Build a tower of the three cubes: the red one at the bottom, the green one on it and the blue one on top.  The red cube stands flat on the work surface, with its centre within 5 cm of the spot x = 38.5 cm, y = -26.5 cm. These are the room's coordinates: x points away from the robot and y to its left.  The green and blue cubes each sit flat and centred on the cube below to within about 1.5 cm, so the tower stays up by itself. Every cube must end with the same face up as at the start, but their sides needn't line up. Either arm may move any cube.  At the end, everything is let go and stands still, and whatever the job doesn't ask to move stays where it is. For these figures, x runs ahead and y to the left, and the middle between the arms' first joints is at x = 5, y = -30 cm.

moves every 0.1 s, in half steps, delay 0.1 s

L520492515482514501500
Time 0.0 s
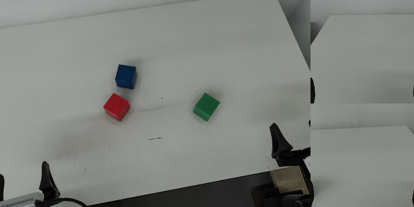C569 R578635292484523596599507515089 L428637265475527593597504525088

L540486531462528500500
L558476556449540502500
L567460574449546502500
L578468594451550502500
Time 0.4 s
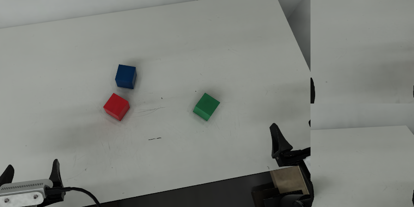C569 R578635292484523596599507515089 L434638270488548587599509509088

L588480606451552502500
L603502616453554502500
L612518620455554501500
L617536612459552501500
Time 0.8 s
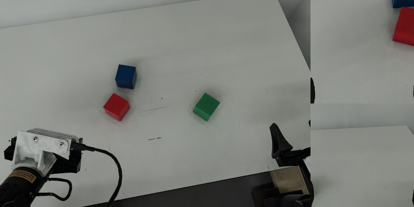C569 R578635292484523596599507515089 L448638286509572569597510476088

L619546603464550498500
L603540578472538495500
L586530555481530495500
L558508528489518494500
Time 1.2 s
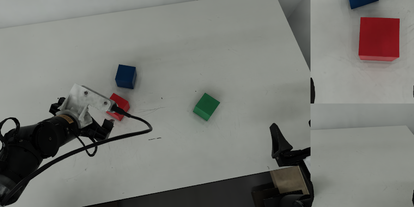C569 R578635292484523596599507515089 L463649302522585547587505451088

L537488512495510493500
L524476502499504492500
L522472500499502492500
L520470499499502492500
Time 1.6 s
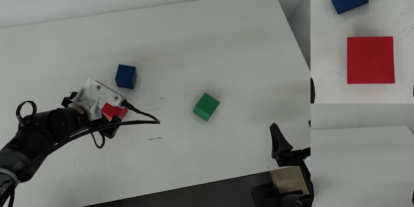C569 R578635292484523596599507515089 L467653304523587543585503447088

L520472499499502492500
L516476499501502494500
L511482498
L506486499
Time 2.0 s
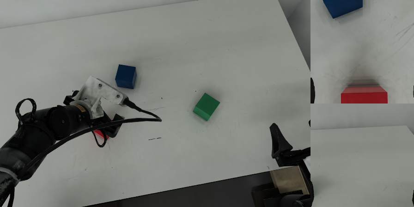C569 R578635292484523596599507515089 L469651304526587542584501446088

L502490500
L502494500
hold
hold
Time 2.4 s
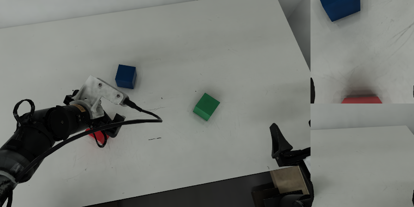C569 R578635292484523596599507515089 L469650304527587542584501446088

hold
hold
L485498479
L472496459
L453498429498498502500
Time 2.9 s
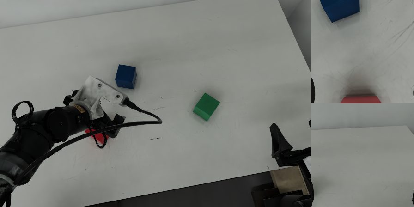C569 R578635292484523596599507515089 L469648303527586543584501446088

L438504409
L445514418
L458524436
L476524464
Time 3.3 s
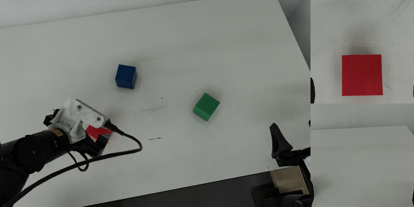C569 R578635292484523596599507515089 L460647291526586545585502447088

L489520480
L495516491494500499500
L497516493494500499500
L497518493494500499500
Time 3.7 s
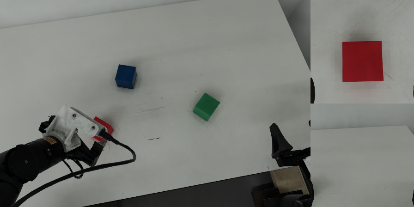C569 R578635292484523596599507515089 L459647288526585545584502446088

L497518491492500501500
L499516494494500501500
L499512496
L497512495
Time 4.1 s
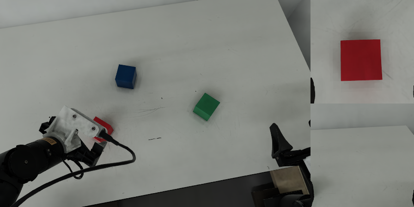C569 R578635292484523596599507515089 L459648287527586544584502446088

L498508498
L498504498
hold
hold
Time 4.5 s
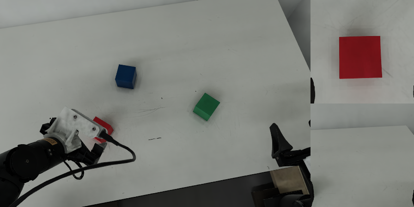C569 R578635292484523596599507515089 L459649287527586543584501446088

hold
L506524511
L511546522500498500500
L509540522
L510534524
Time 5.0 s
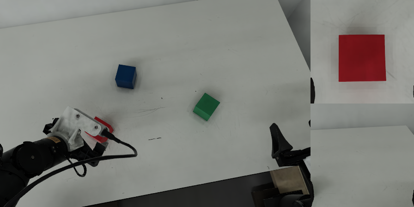C569 R578635292484523596599507515089 L459654288526587541585500447088

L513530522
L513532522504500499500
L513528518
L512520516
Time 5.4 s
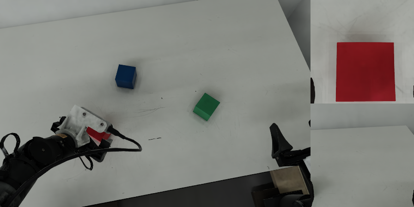C569 R578635292484523596599507515089 L460660291526587542586500448088

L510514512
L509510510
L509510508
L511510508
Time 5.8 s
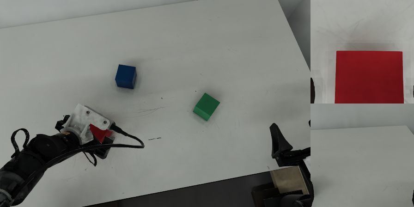C569 R578635292484523596599507515089 L461664294526587543586500449088

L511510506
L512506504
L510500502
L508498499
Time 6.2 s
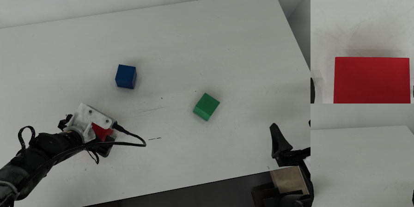C569 R578635292484523596599507515089 L461666295525587543586500450088

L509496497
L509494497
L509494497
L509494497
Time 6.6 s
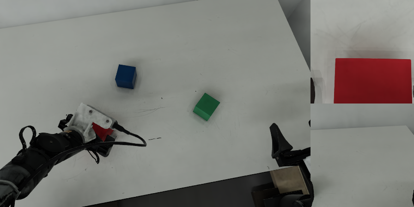C569 R578635292484523596599507515089 L462666295525587543586500450088

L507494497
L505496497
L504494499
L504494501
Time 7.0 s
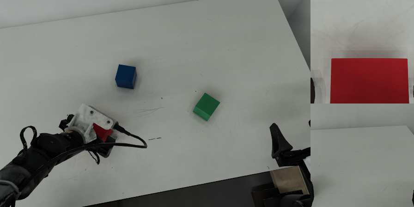C569 R578635292484523596599507515089 L462666295525587543586501448088

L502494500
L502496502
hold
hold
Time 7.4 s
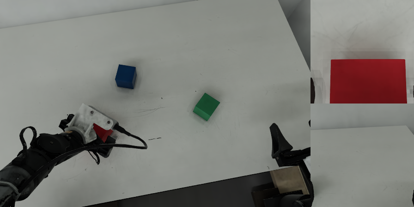C569 R578635292484523596599507515089 L462666295525586544585501448088

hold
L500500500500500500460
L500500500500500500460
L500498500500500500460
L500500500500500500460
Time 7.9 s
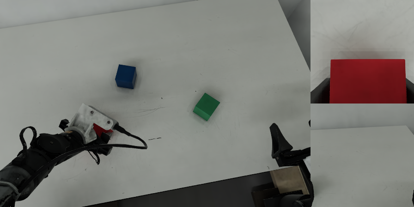C569 R578635292484523596599507515089 L462666295525586544585501448051

L500500500500500500460
L500500500500500500460
L500500500500500500460
L500454500
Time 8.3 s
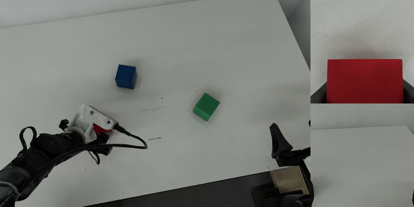C569 R578635292484523596599507515089 L462666295526586543586501448048

L500408500
L528410513
L554438527
L595476548
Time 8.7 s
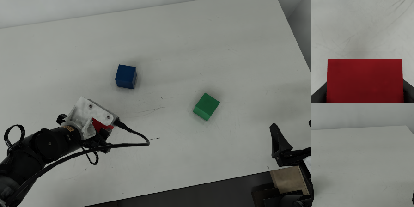C569 R578635292484523596599507515089 L466654295527587542584500446048

L623500563502494498490
L634520571504494499490
L633524577509494497490
L610518569511494496490
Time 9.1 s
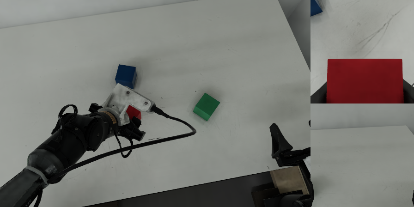C569 R578635292484523596599507515089 L485656302525589539584499447048

L590512559511496494490
L554500543511498494490
L527490533513500496490
L514482527513500496490
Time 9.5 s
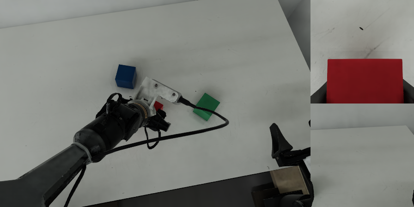C569 R578635292484523596599507515089 L497661307524589538586499448048

L510480526513500494490
L510480524513500494490
L511480522513502494490
L509482520511500496490
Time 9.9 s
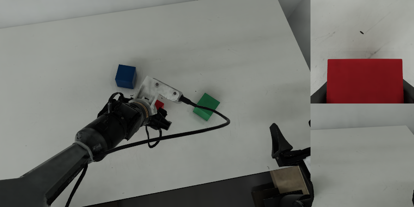C569 R578635292484523596599507515089 L498660309525588540586500449048

L506486513509500497490
L503492509
L502496502
hold
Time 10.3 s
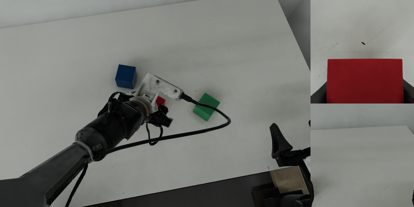C569 R578635292484523596599507515089 L499659310525587543586501449048

hold
hold
hold
L498512500
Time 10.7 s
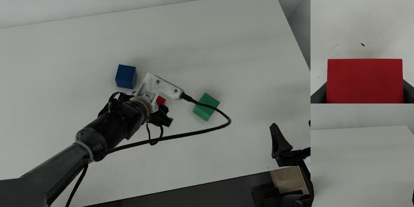C569 R578635292484523596599507515089 L499659310526586543586500449048

L498522500
L498526498
L496530497
L496530497
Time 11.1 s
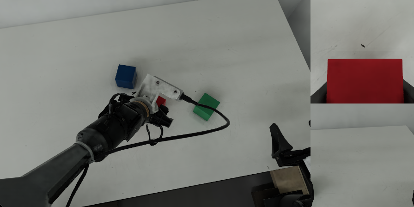C569 R578635292484523596599507515089 L499660311526586545586500449048

L498528498
L498528498
L498524498
L499520496
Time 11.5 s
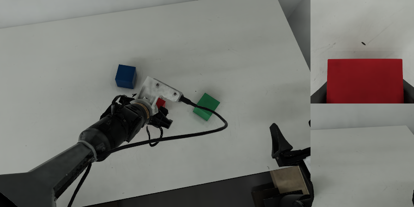C569 R578635292484523596599507515089 L499663311526586545586501449048

L497518495
L497516495
L499516496
L498514498498500502528
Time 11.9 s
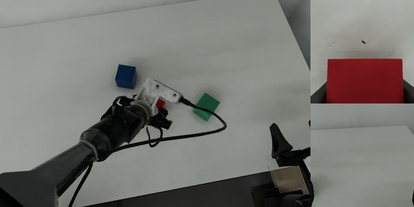C569 R578635292484523596599507515089 L499664311526586545586501449048

L498512498498500502528
L499512496498500502523
L497512495496500501505
L496510497
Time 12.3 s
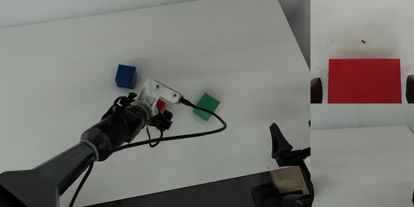C569 R578635292484523596599507515089 L499665311526586544586501449075

L498506498
L496504497
hold
hold
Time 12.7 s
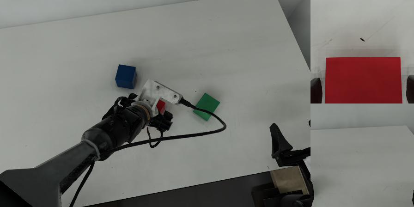C569 R578635292484523596599507515089 L499666310526586544586500448075

hold
hold
R483500505482490487500 L492456489500500500514
R466500511466478474500 L487412478500500500514
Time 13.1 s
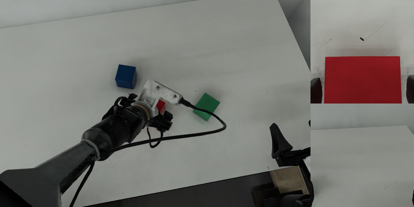C569 R578636292484525596599507515089 L499666310526587543586500448079

R448492520457468467500 L466400470504492499506
R439476528459462465500 L448406471509486497500
R433482536463458468500 L417422462511476496500
R431490539463456468500 L392434452509472497500
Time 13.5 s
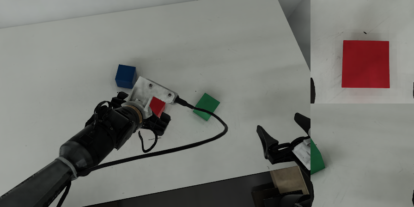C569 R570639294475553581595496532089 L494652305525585546588500452088

R420502544464452472500 L377438447511468498500
R409510546463446476500 L373440447511468498500
R401524545465444480500 L369444446512468498500
R396534542464440482500 L369446446510468500500
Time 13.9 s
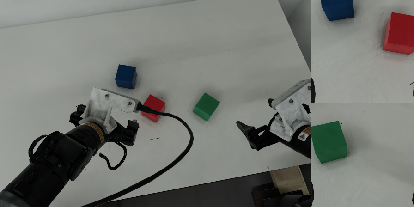C569 R558643300467575558582492557089 L473640296518582555595501468088

R406534531469448489500 L375452449510470500500
R418526521476456496500 L381458450508472499500
R446506507486472502500 L407470460506478501500
R466488496493484505500 L430480470502484500500
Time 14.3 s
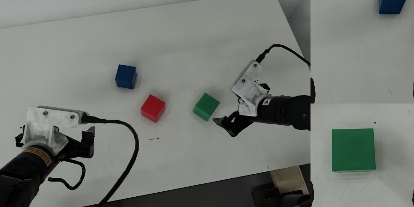C569 R545653307463587534564497577089 L452630286508577563599501487088

R479476491497492506500 L463494488500492500500
R484474489497494506500 L486502500
R483474491497494506500 L497508506
R485474491499494506500 L499508508
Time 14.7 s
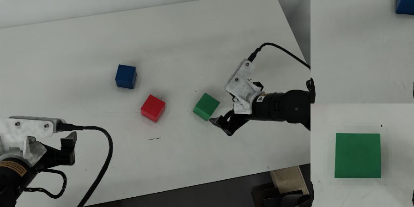C569 R544654307462587531561498579089 L445627283505576565600501492088

R489478490499496506500 L498508510
R493484491 L500508510
R495488495 L501508508
R496494499 L501504508
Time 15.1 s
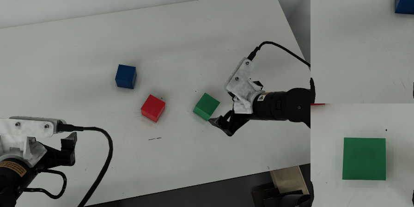C569 R542651306460587530560500580089 L445628283505576565600501491088

L499502508
L499500506
L499498504
L500496502
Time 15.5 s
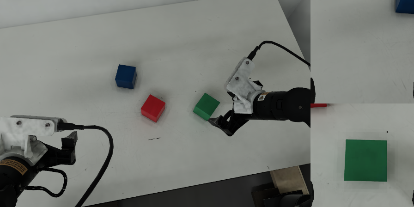C569 R542651306459586530560500580089 L445628283505576565600501491088

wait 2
R490522509
R481544517
R483542515
R488546514
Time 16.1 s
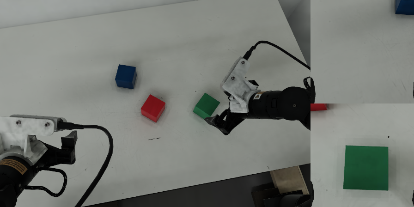C569 R540653308458586531559500580089 L445628284505576565600501491088

R490546511
R490548509
R491544507496502497500
R495536503
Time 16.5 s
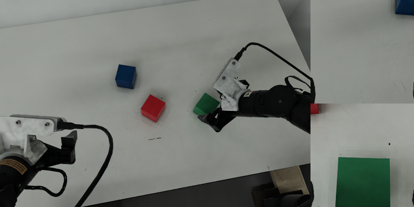C569 R537659311458585531560500580089 L445628284505576565600501491088

R498530500
R498526500
R496524499
R496524497
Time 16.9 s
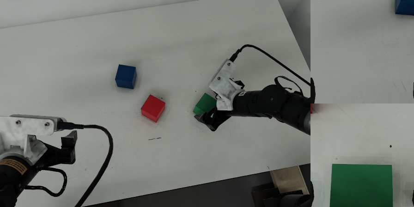C569 R535663312459586531561500579089 L445628284505576565600501491088

R496524497
R498518498
R501514494
R501508492
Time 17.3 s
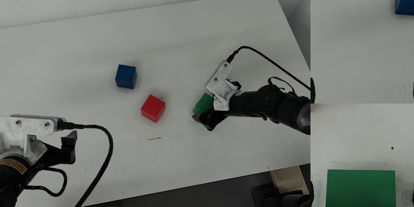C569 R535665313459586531561500579089 L445628284505576565600501492088

R501508492
R503508492
R503506492
R503506492
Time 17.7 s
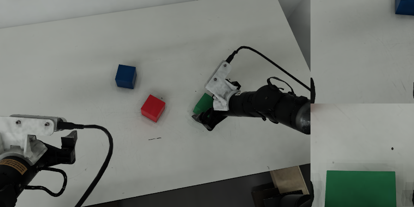C569 R534665313459586531561500579089 L445628284505576565600501492088

R501506492
R501504492
R501504494
R501502496
R501502496
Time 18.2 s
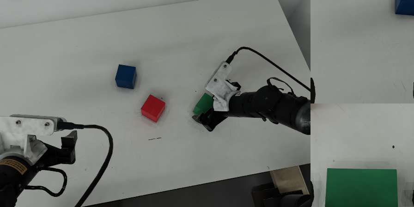C569 R535666312459586531561500579089 L445628284505576565600501492088

R501502496
hold
hold
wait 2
R500500500500500500460
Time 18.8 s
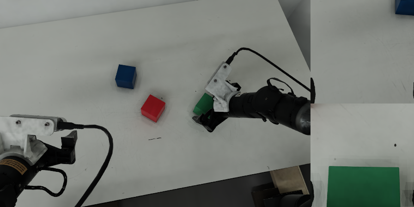C569 R535666312459586530561501579089 L445628284505576565600501492088

R500500500500500500460
R500500500500500500460
R500500500500500500460
R500500500500500500460
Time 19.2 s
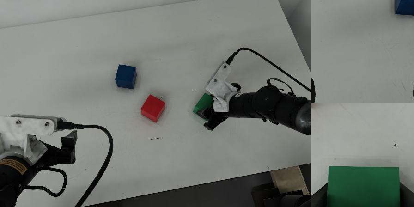C569 R535666312459586530561501579048 L445628284505576565600501492088

R500500500500500500460
R500500500500500500460
R500454502
R500406502
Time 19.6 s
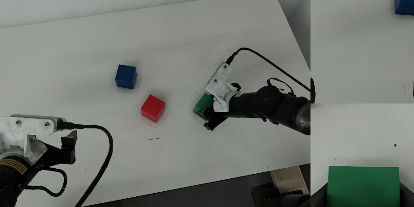C569 R535666312460586530561501579048 L445628284505576565600501492088

R482390499502498500490
R465398500506496501490
R424418492506496503490
R389428482505494505490
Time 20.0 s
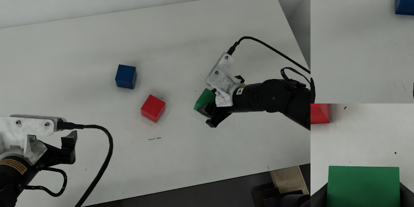C569 R532653309460588527558501582048 L445628284505576565600501492088

R374442479505494505490
R371458483507494505490
R394476491507496505490
R414484496507496507490
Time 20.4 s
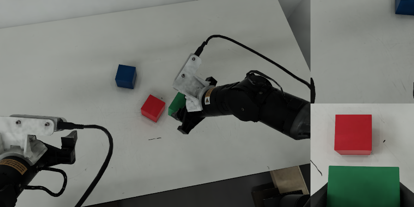C569 R513647304460588523553502585048 L445628284505576565600501492088

R446484505509498510490
R466478513509500510490
R477474518511502510490
R478472521511502510490
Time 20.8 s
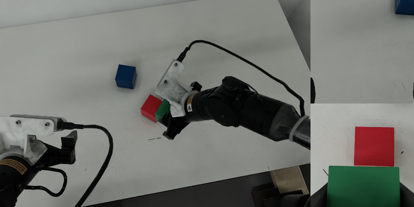C569 R507648301461589522551502586048 L445628284505576565600501492088

R481472519511500510490
R481472517510500512490
R483476515509500510490
R488482512507500507490
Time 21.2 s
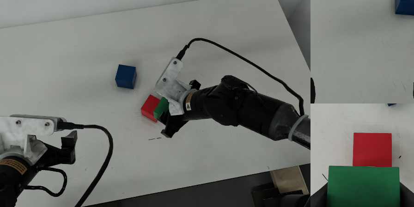C569 R506647303459588523552501585048 L445628284505576565600501492088

R493486507505500505490
R495492503
R498494502
R500496500
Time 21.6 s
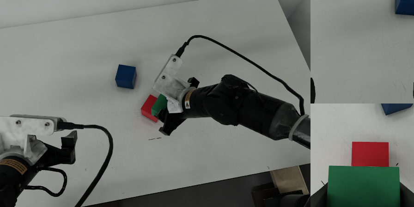C569 R505646304457587525552501585048 L445628284505576565600501492088

hold
hold
hold
hold
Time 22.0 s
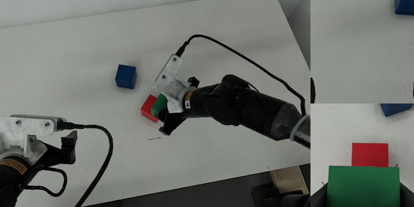C569 R505645304457586526552501585048 L445628284505576565600501492088

hold
R485504516
R471508530
R473508530
R479520527
R484526524
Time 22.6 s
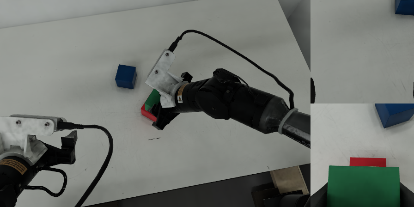C569 R500645307456586526551500586048 L445628284505576565600501492088

R484526524
R486522522
R491512515
R496512510
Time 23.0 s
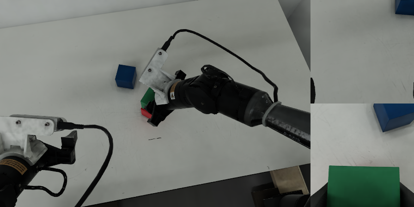C569 R498650310457587526551499586048 L445628284505576565600501492088

R499514506
R499518506
R501522504
R506520503
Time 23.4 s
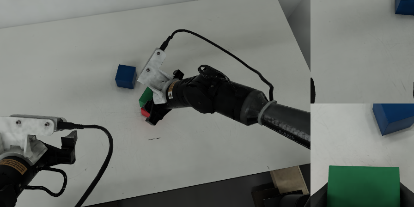C569 R497650311456586527551499586048 L445628284505576565600501492088

R508518499
R508516499
R508514499
R508516499
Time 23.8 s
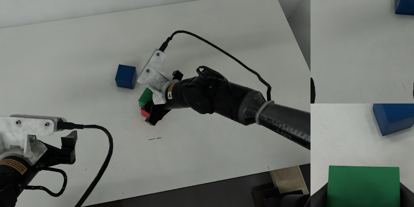C569 R496652311456586527550499586048 L445628284505576565600501492088

R508514499496504499528
R508514499496504499528
R508512499496504499523
R509512497
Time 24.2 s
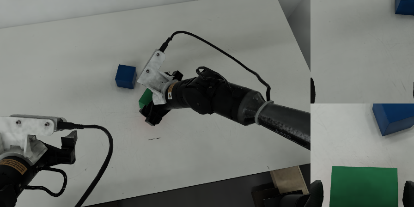C569 R497652311456586527551499586075 L445628284505576565600501492088

R507510497
R504506499
hold
hold
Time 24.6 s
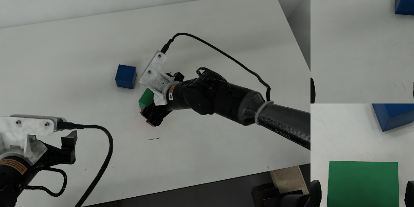C569 R497653311457586526552500586075 L445628284505576565600501492088

hold
hold
hold
R511456494500500500514 L515506521496502501500
R523414485500500500513 L530510539494502501500
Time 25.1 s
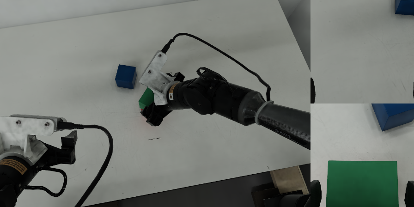C569 R498653311457586526552500585078 L446628284505576565600500492088

R549406484502510502506 L551520571488504502500
R569416489507518505500 L568524594488506502500
R605442491509530506500 L579528610485508504500
R634464488508538503500 L583530613485508504500
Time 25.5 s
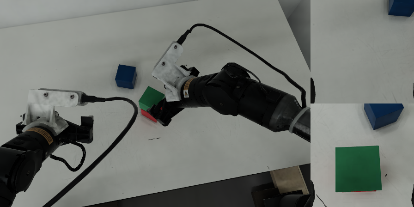C569 R505640309456585530558501581087 L454633296506583556600500490088

R648472488508542503500 L583528613485510504500
R649472492509544506500 L581530611485510504500
R649476494511542506500 L577532602483510505500
R651480494510542504500 L570532591483510505500
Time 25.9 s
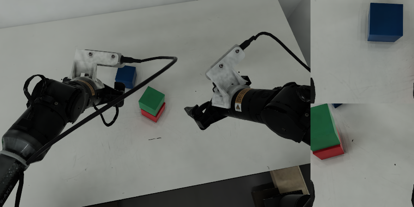C569 R530633306462581544577501564087 L468642317507589546599500486088

R647486494508540501500 L552524563487508504500
R643492491506538499500 L536516542491506503500
R613498492504530499500 L518494515496506501500
R584504494502522498500 L508476499
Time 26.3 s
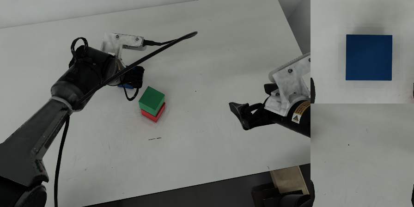C569 R555629304471576558590501543087 L476652330506593537599500484088

R545508499498510498500 L504462490504504501500
R518512503497502495500 L502458488506504501500
R503512505495498495500 L500458488506504501500
R499514506495498495500 L500458488506504501500
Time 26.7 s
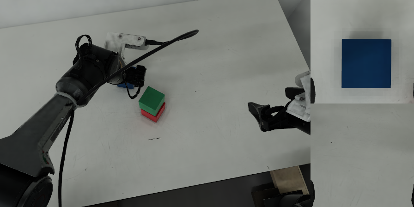C569 R562628303475575562593502536087 L477654331506593535599500483088

R499514506495498495500 L500460490506504501500
R499514508495498495500 L499470492
R499512506495498495500 L499486494
R499508506 L499498496
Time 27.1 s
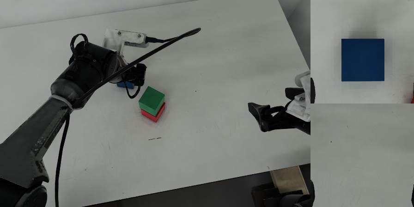C569 R562628303475575561593502536087 L478648330507592538598499482088

R499504504 L498502498
hold
R500496502
R500494502
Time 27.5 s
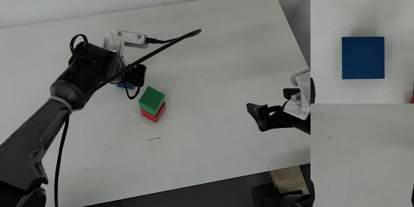C569 R562630303476577559593501536087 L477648329507592537598500481088

R500494502
R500496502
hold
hold
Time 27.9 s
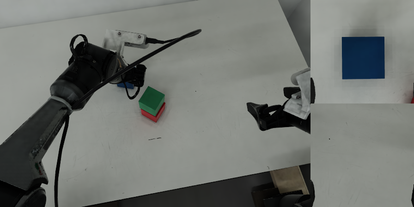C569 R562629304476577559593501537087 L477648329507592537598500481088

hold
L502524511
L505546519
L505544519
L505552521
L505550521
L505546521
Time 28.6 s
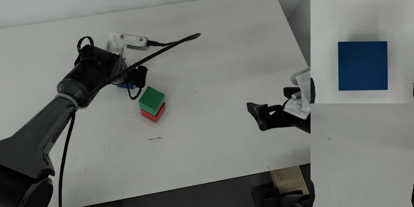C569 R562629304476577559593501537087 L478655331507593537598500481088

L503540519
L501532516
L502526514
L502524514
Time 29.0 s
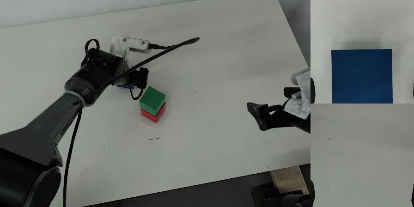C569 R562629304476577559593501537087 L479660333507593537598500481088

L500524514
L499522516
L501520516
L499514516
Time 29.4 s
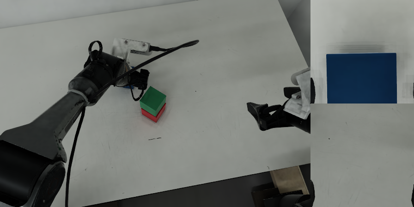C569 R563629304476577559593501537087 L479664334507593536598501480088

L500508514
L500502514
L500500512
L498500512
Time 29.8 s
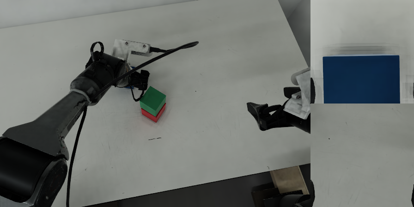C569 R563629304476577559593501537087 L479665334507593536598501480088

L498500512
L498500510
L499498506
hold
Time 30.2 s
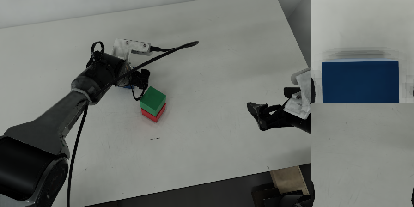C569 R563629304476577559593501537087 L479665335507593537598500480088

hold
hold
L500500500500500498460
L500500500500500498460
L500500500500500500460
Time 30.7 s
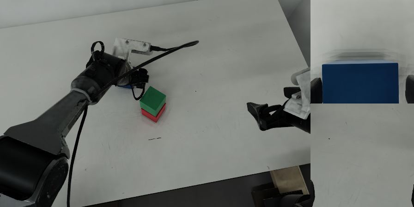C569 R563629304476577559593501537087 L479665336507592538598500480064

L500500498498500500460
L500500498498500500460
L500500498498500500460
L500502498498500500460
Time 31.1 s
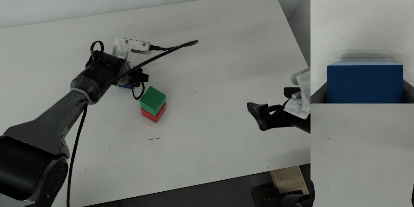C569 R563629304476577559593501537087 L479665336507592538598500480048

L499456496
L497412493
L500390488500508502490
L505384485502514500490
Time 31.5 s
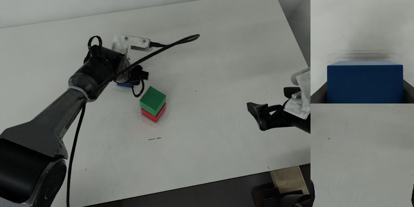C569 R563629304476577559593501537087 L479659335507593536598500480048

L519388459502522500490
L529390436500528502490
L541404409500530500490
L560418392500534500490
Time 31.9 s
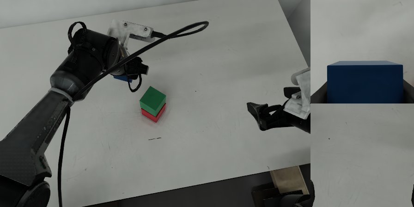C569 R563629304476577559593501537087 L481641330511593536595501470048

L566448383500532500490
L564474381498530502490
L550498403496524501490
L539510425498518502490
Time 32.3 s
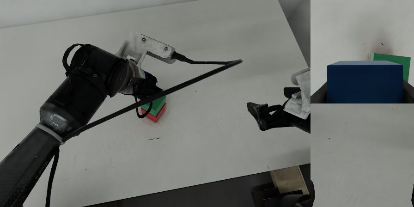C569 R563629304476577559593501537087 L491630312517592535588501453048

L521514457498510502490
L513510480
L507508495
L505506497
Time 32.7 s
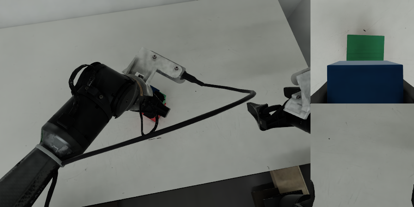C569 R563629304476577559593501537087 L494631305519593532585501448048

L505506497
L505508497
L504506499
L502504500
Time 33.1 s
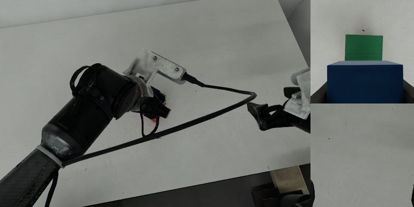C569 R563629304476577559593501537087 L495631305519593532585501448048

hold
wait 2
L511506518
L519510533
L519510532
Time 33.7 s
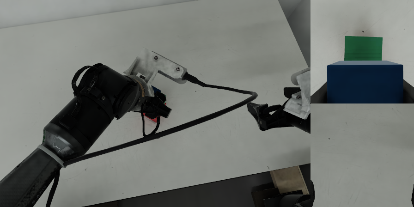C569 R563629304476577559593501537087 L496632306519593533585501448048

L514518527
L511524520
L511524520
L509522518
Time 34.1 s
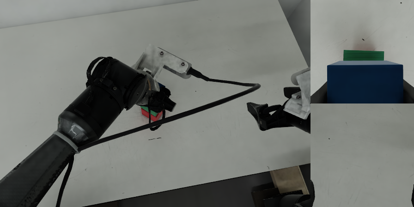C569 R563629304476577559593501537087 L498635309519593532585501448048

L506512513
L505510509
L501512506
L501516504
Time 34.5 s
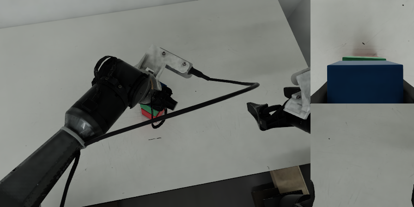C569 R563629304476577559593501537087 L499637311519593532585501448048

L500520502
L500516502
L500512502
L500508502
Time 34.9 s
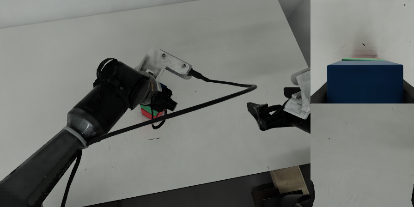C569 R563629304476577559593501537087 L499639311519593533585501448048

L500508500
L500508500500500500529
L500506500500500500529
L500504500500500500523
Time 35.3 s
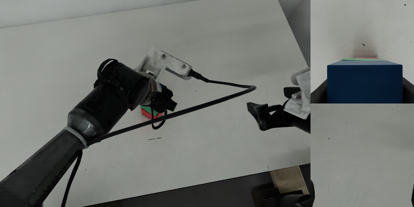C569 R563629304476577559593501537087 L499640311519592533585501448062

hold
hold
hold
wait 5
L495458493500500500514
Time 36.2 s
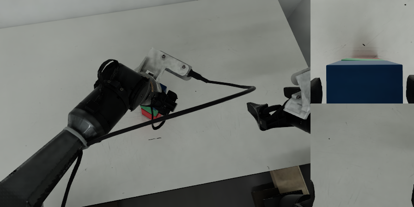C569 R563629304476577559593501537087 L499640311519592533585501448075

L490412484500500500514
L468406472502496498507
L447414465507490497500
L412444455511484496500
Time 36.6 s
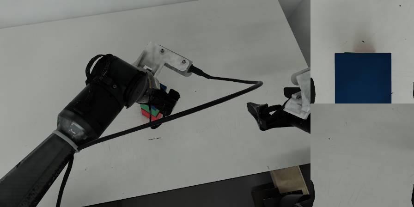C569 R563629304476577559593501537087 L497631309519592533586501448088

L383468446511478498500
L375484449512478498500
L382488454515478496500
L406494466513484496500
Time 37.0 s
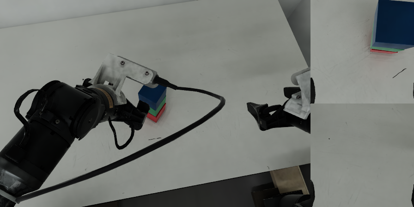C569 R563629304476577559593501537087 L480625299517590540591502458088

L429498476511488498500
L461500492506494499500
L484500499
L497502506
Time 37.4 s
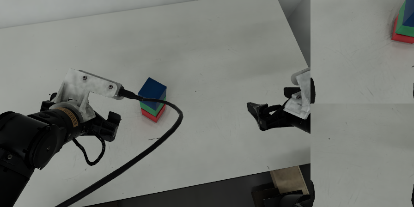C569 R563629304476577559593501537087 L468624295514587546594503465088

L499502508
L499502508
L501502506
L501502506
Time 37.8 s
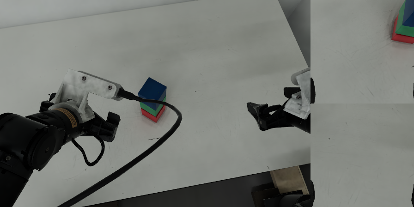C569 R563629304476577559593501537087 L468624295515587547593503464088

L501502504
L499504504
L500504502
L502504502
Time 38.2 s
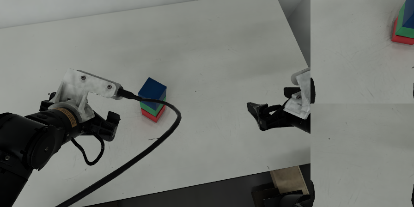C569 R563629304476577559593501537087 L468624295515587547593503464088

hold
hold
hold
hold
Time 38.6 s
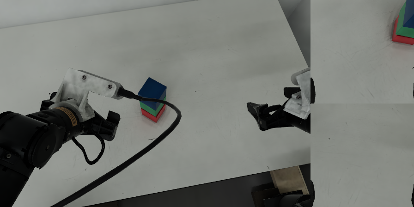C569 R563629304476577559593501537087 L468625295515587547593503464088

hold
hold
hold
hold
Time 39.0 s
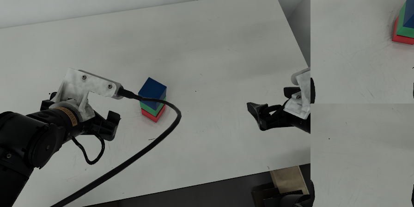C569 R563629304476577559593501537087 L468625295515587547593503464088

hold
hold
hold
hold
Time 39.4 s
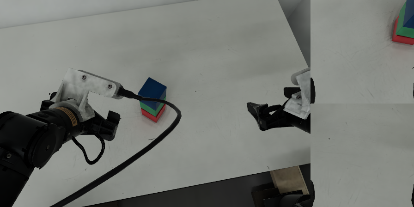C569 R563629304476577559593501537087 L468625295515587547594503465088

hold
hold
hold
hold
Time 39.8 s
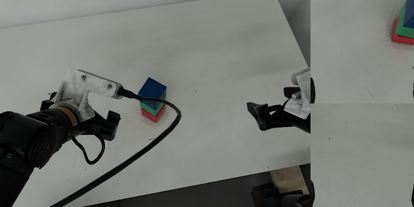C569 R563629304476577559593501537087 L468625295515587547594503465088

done
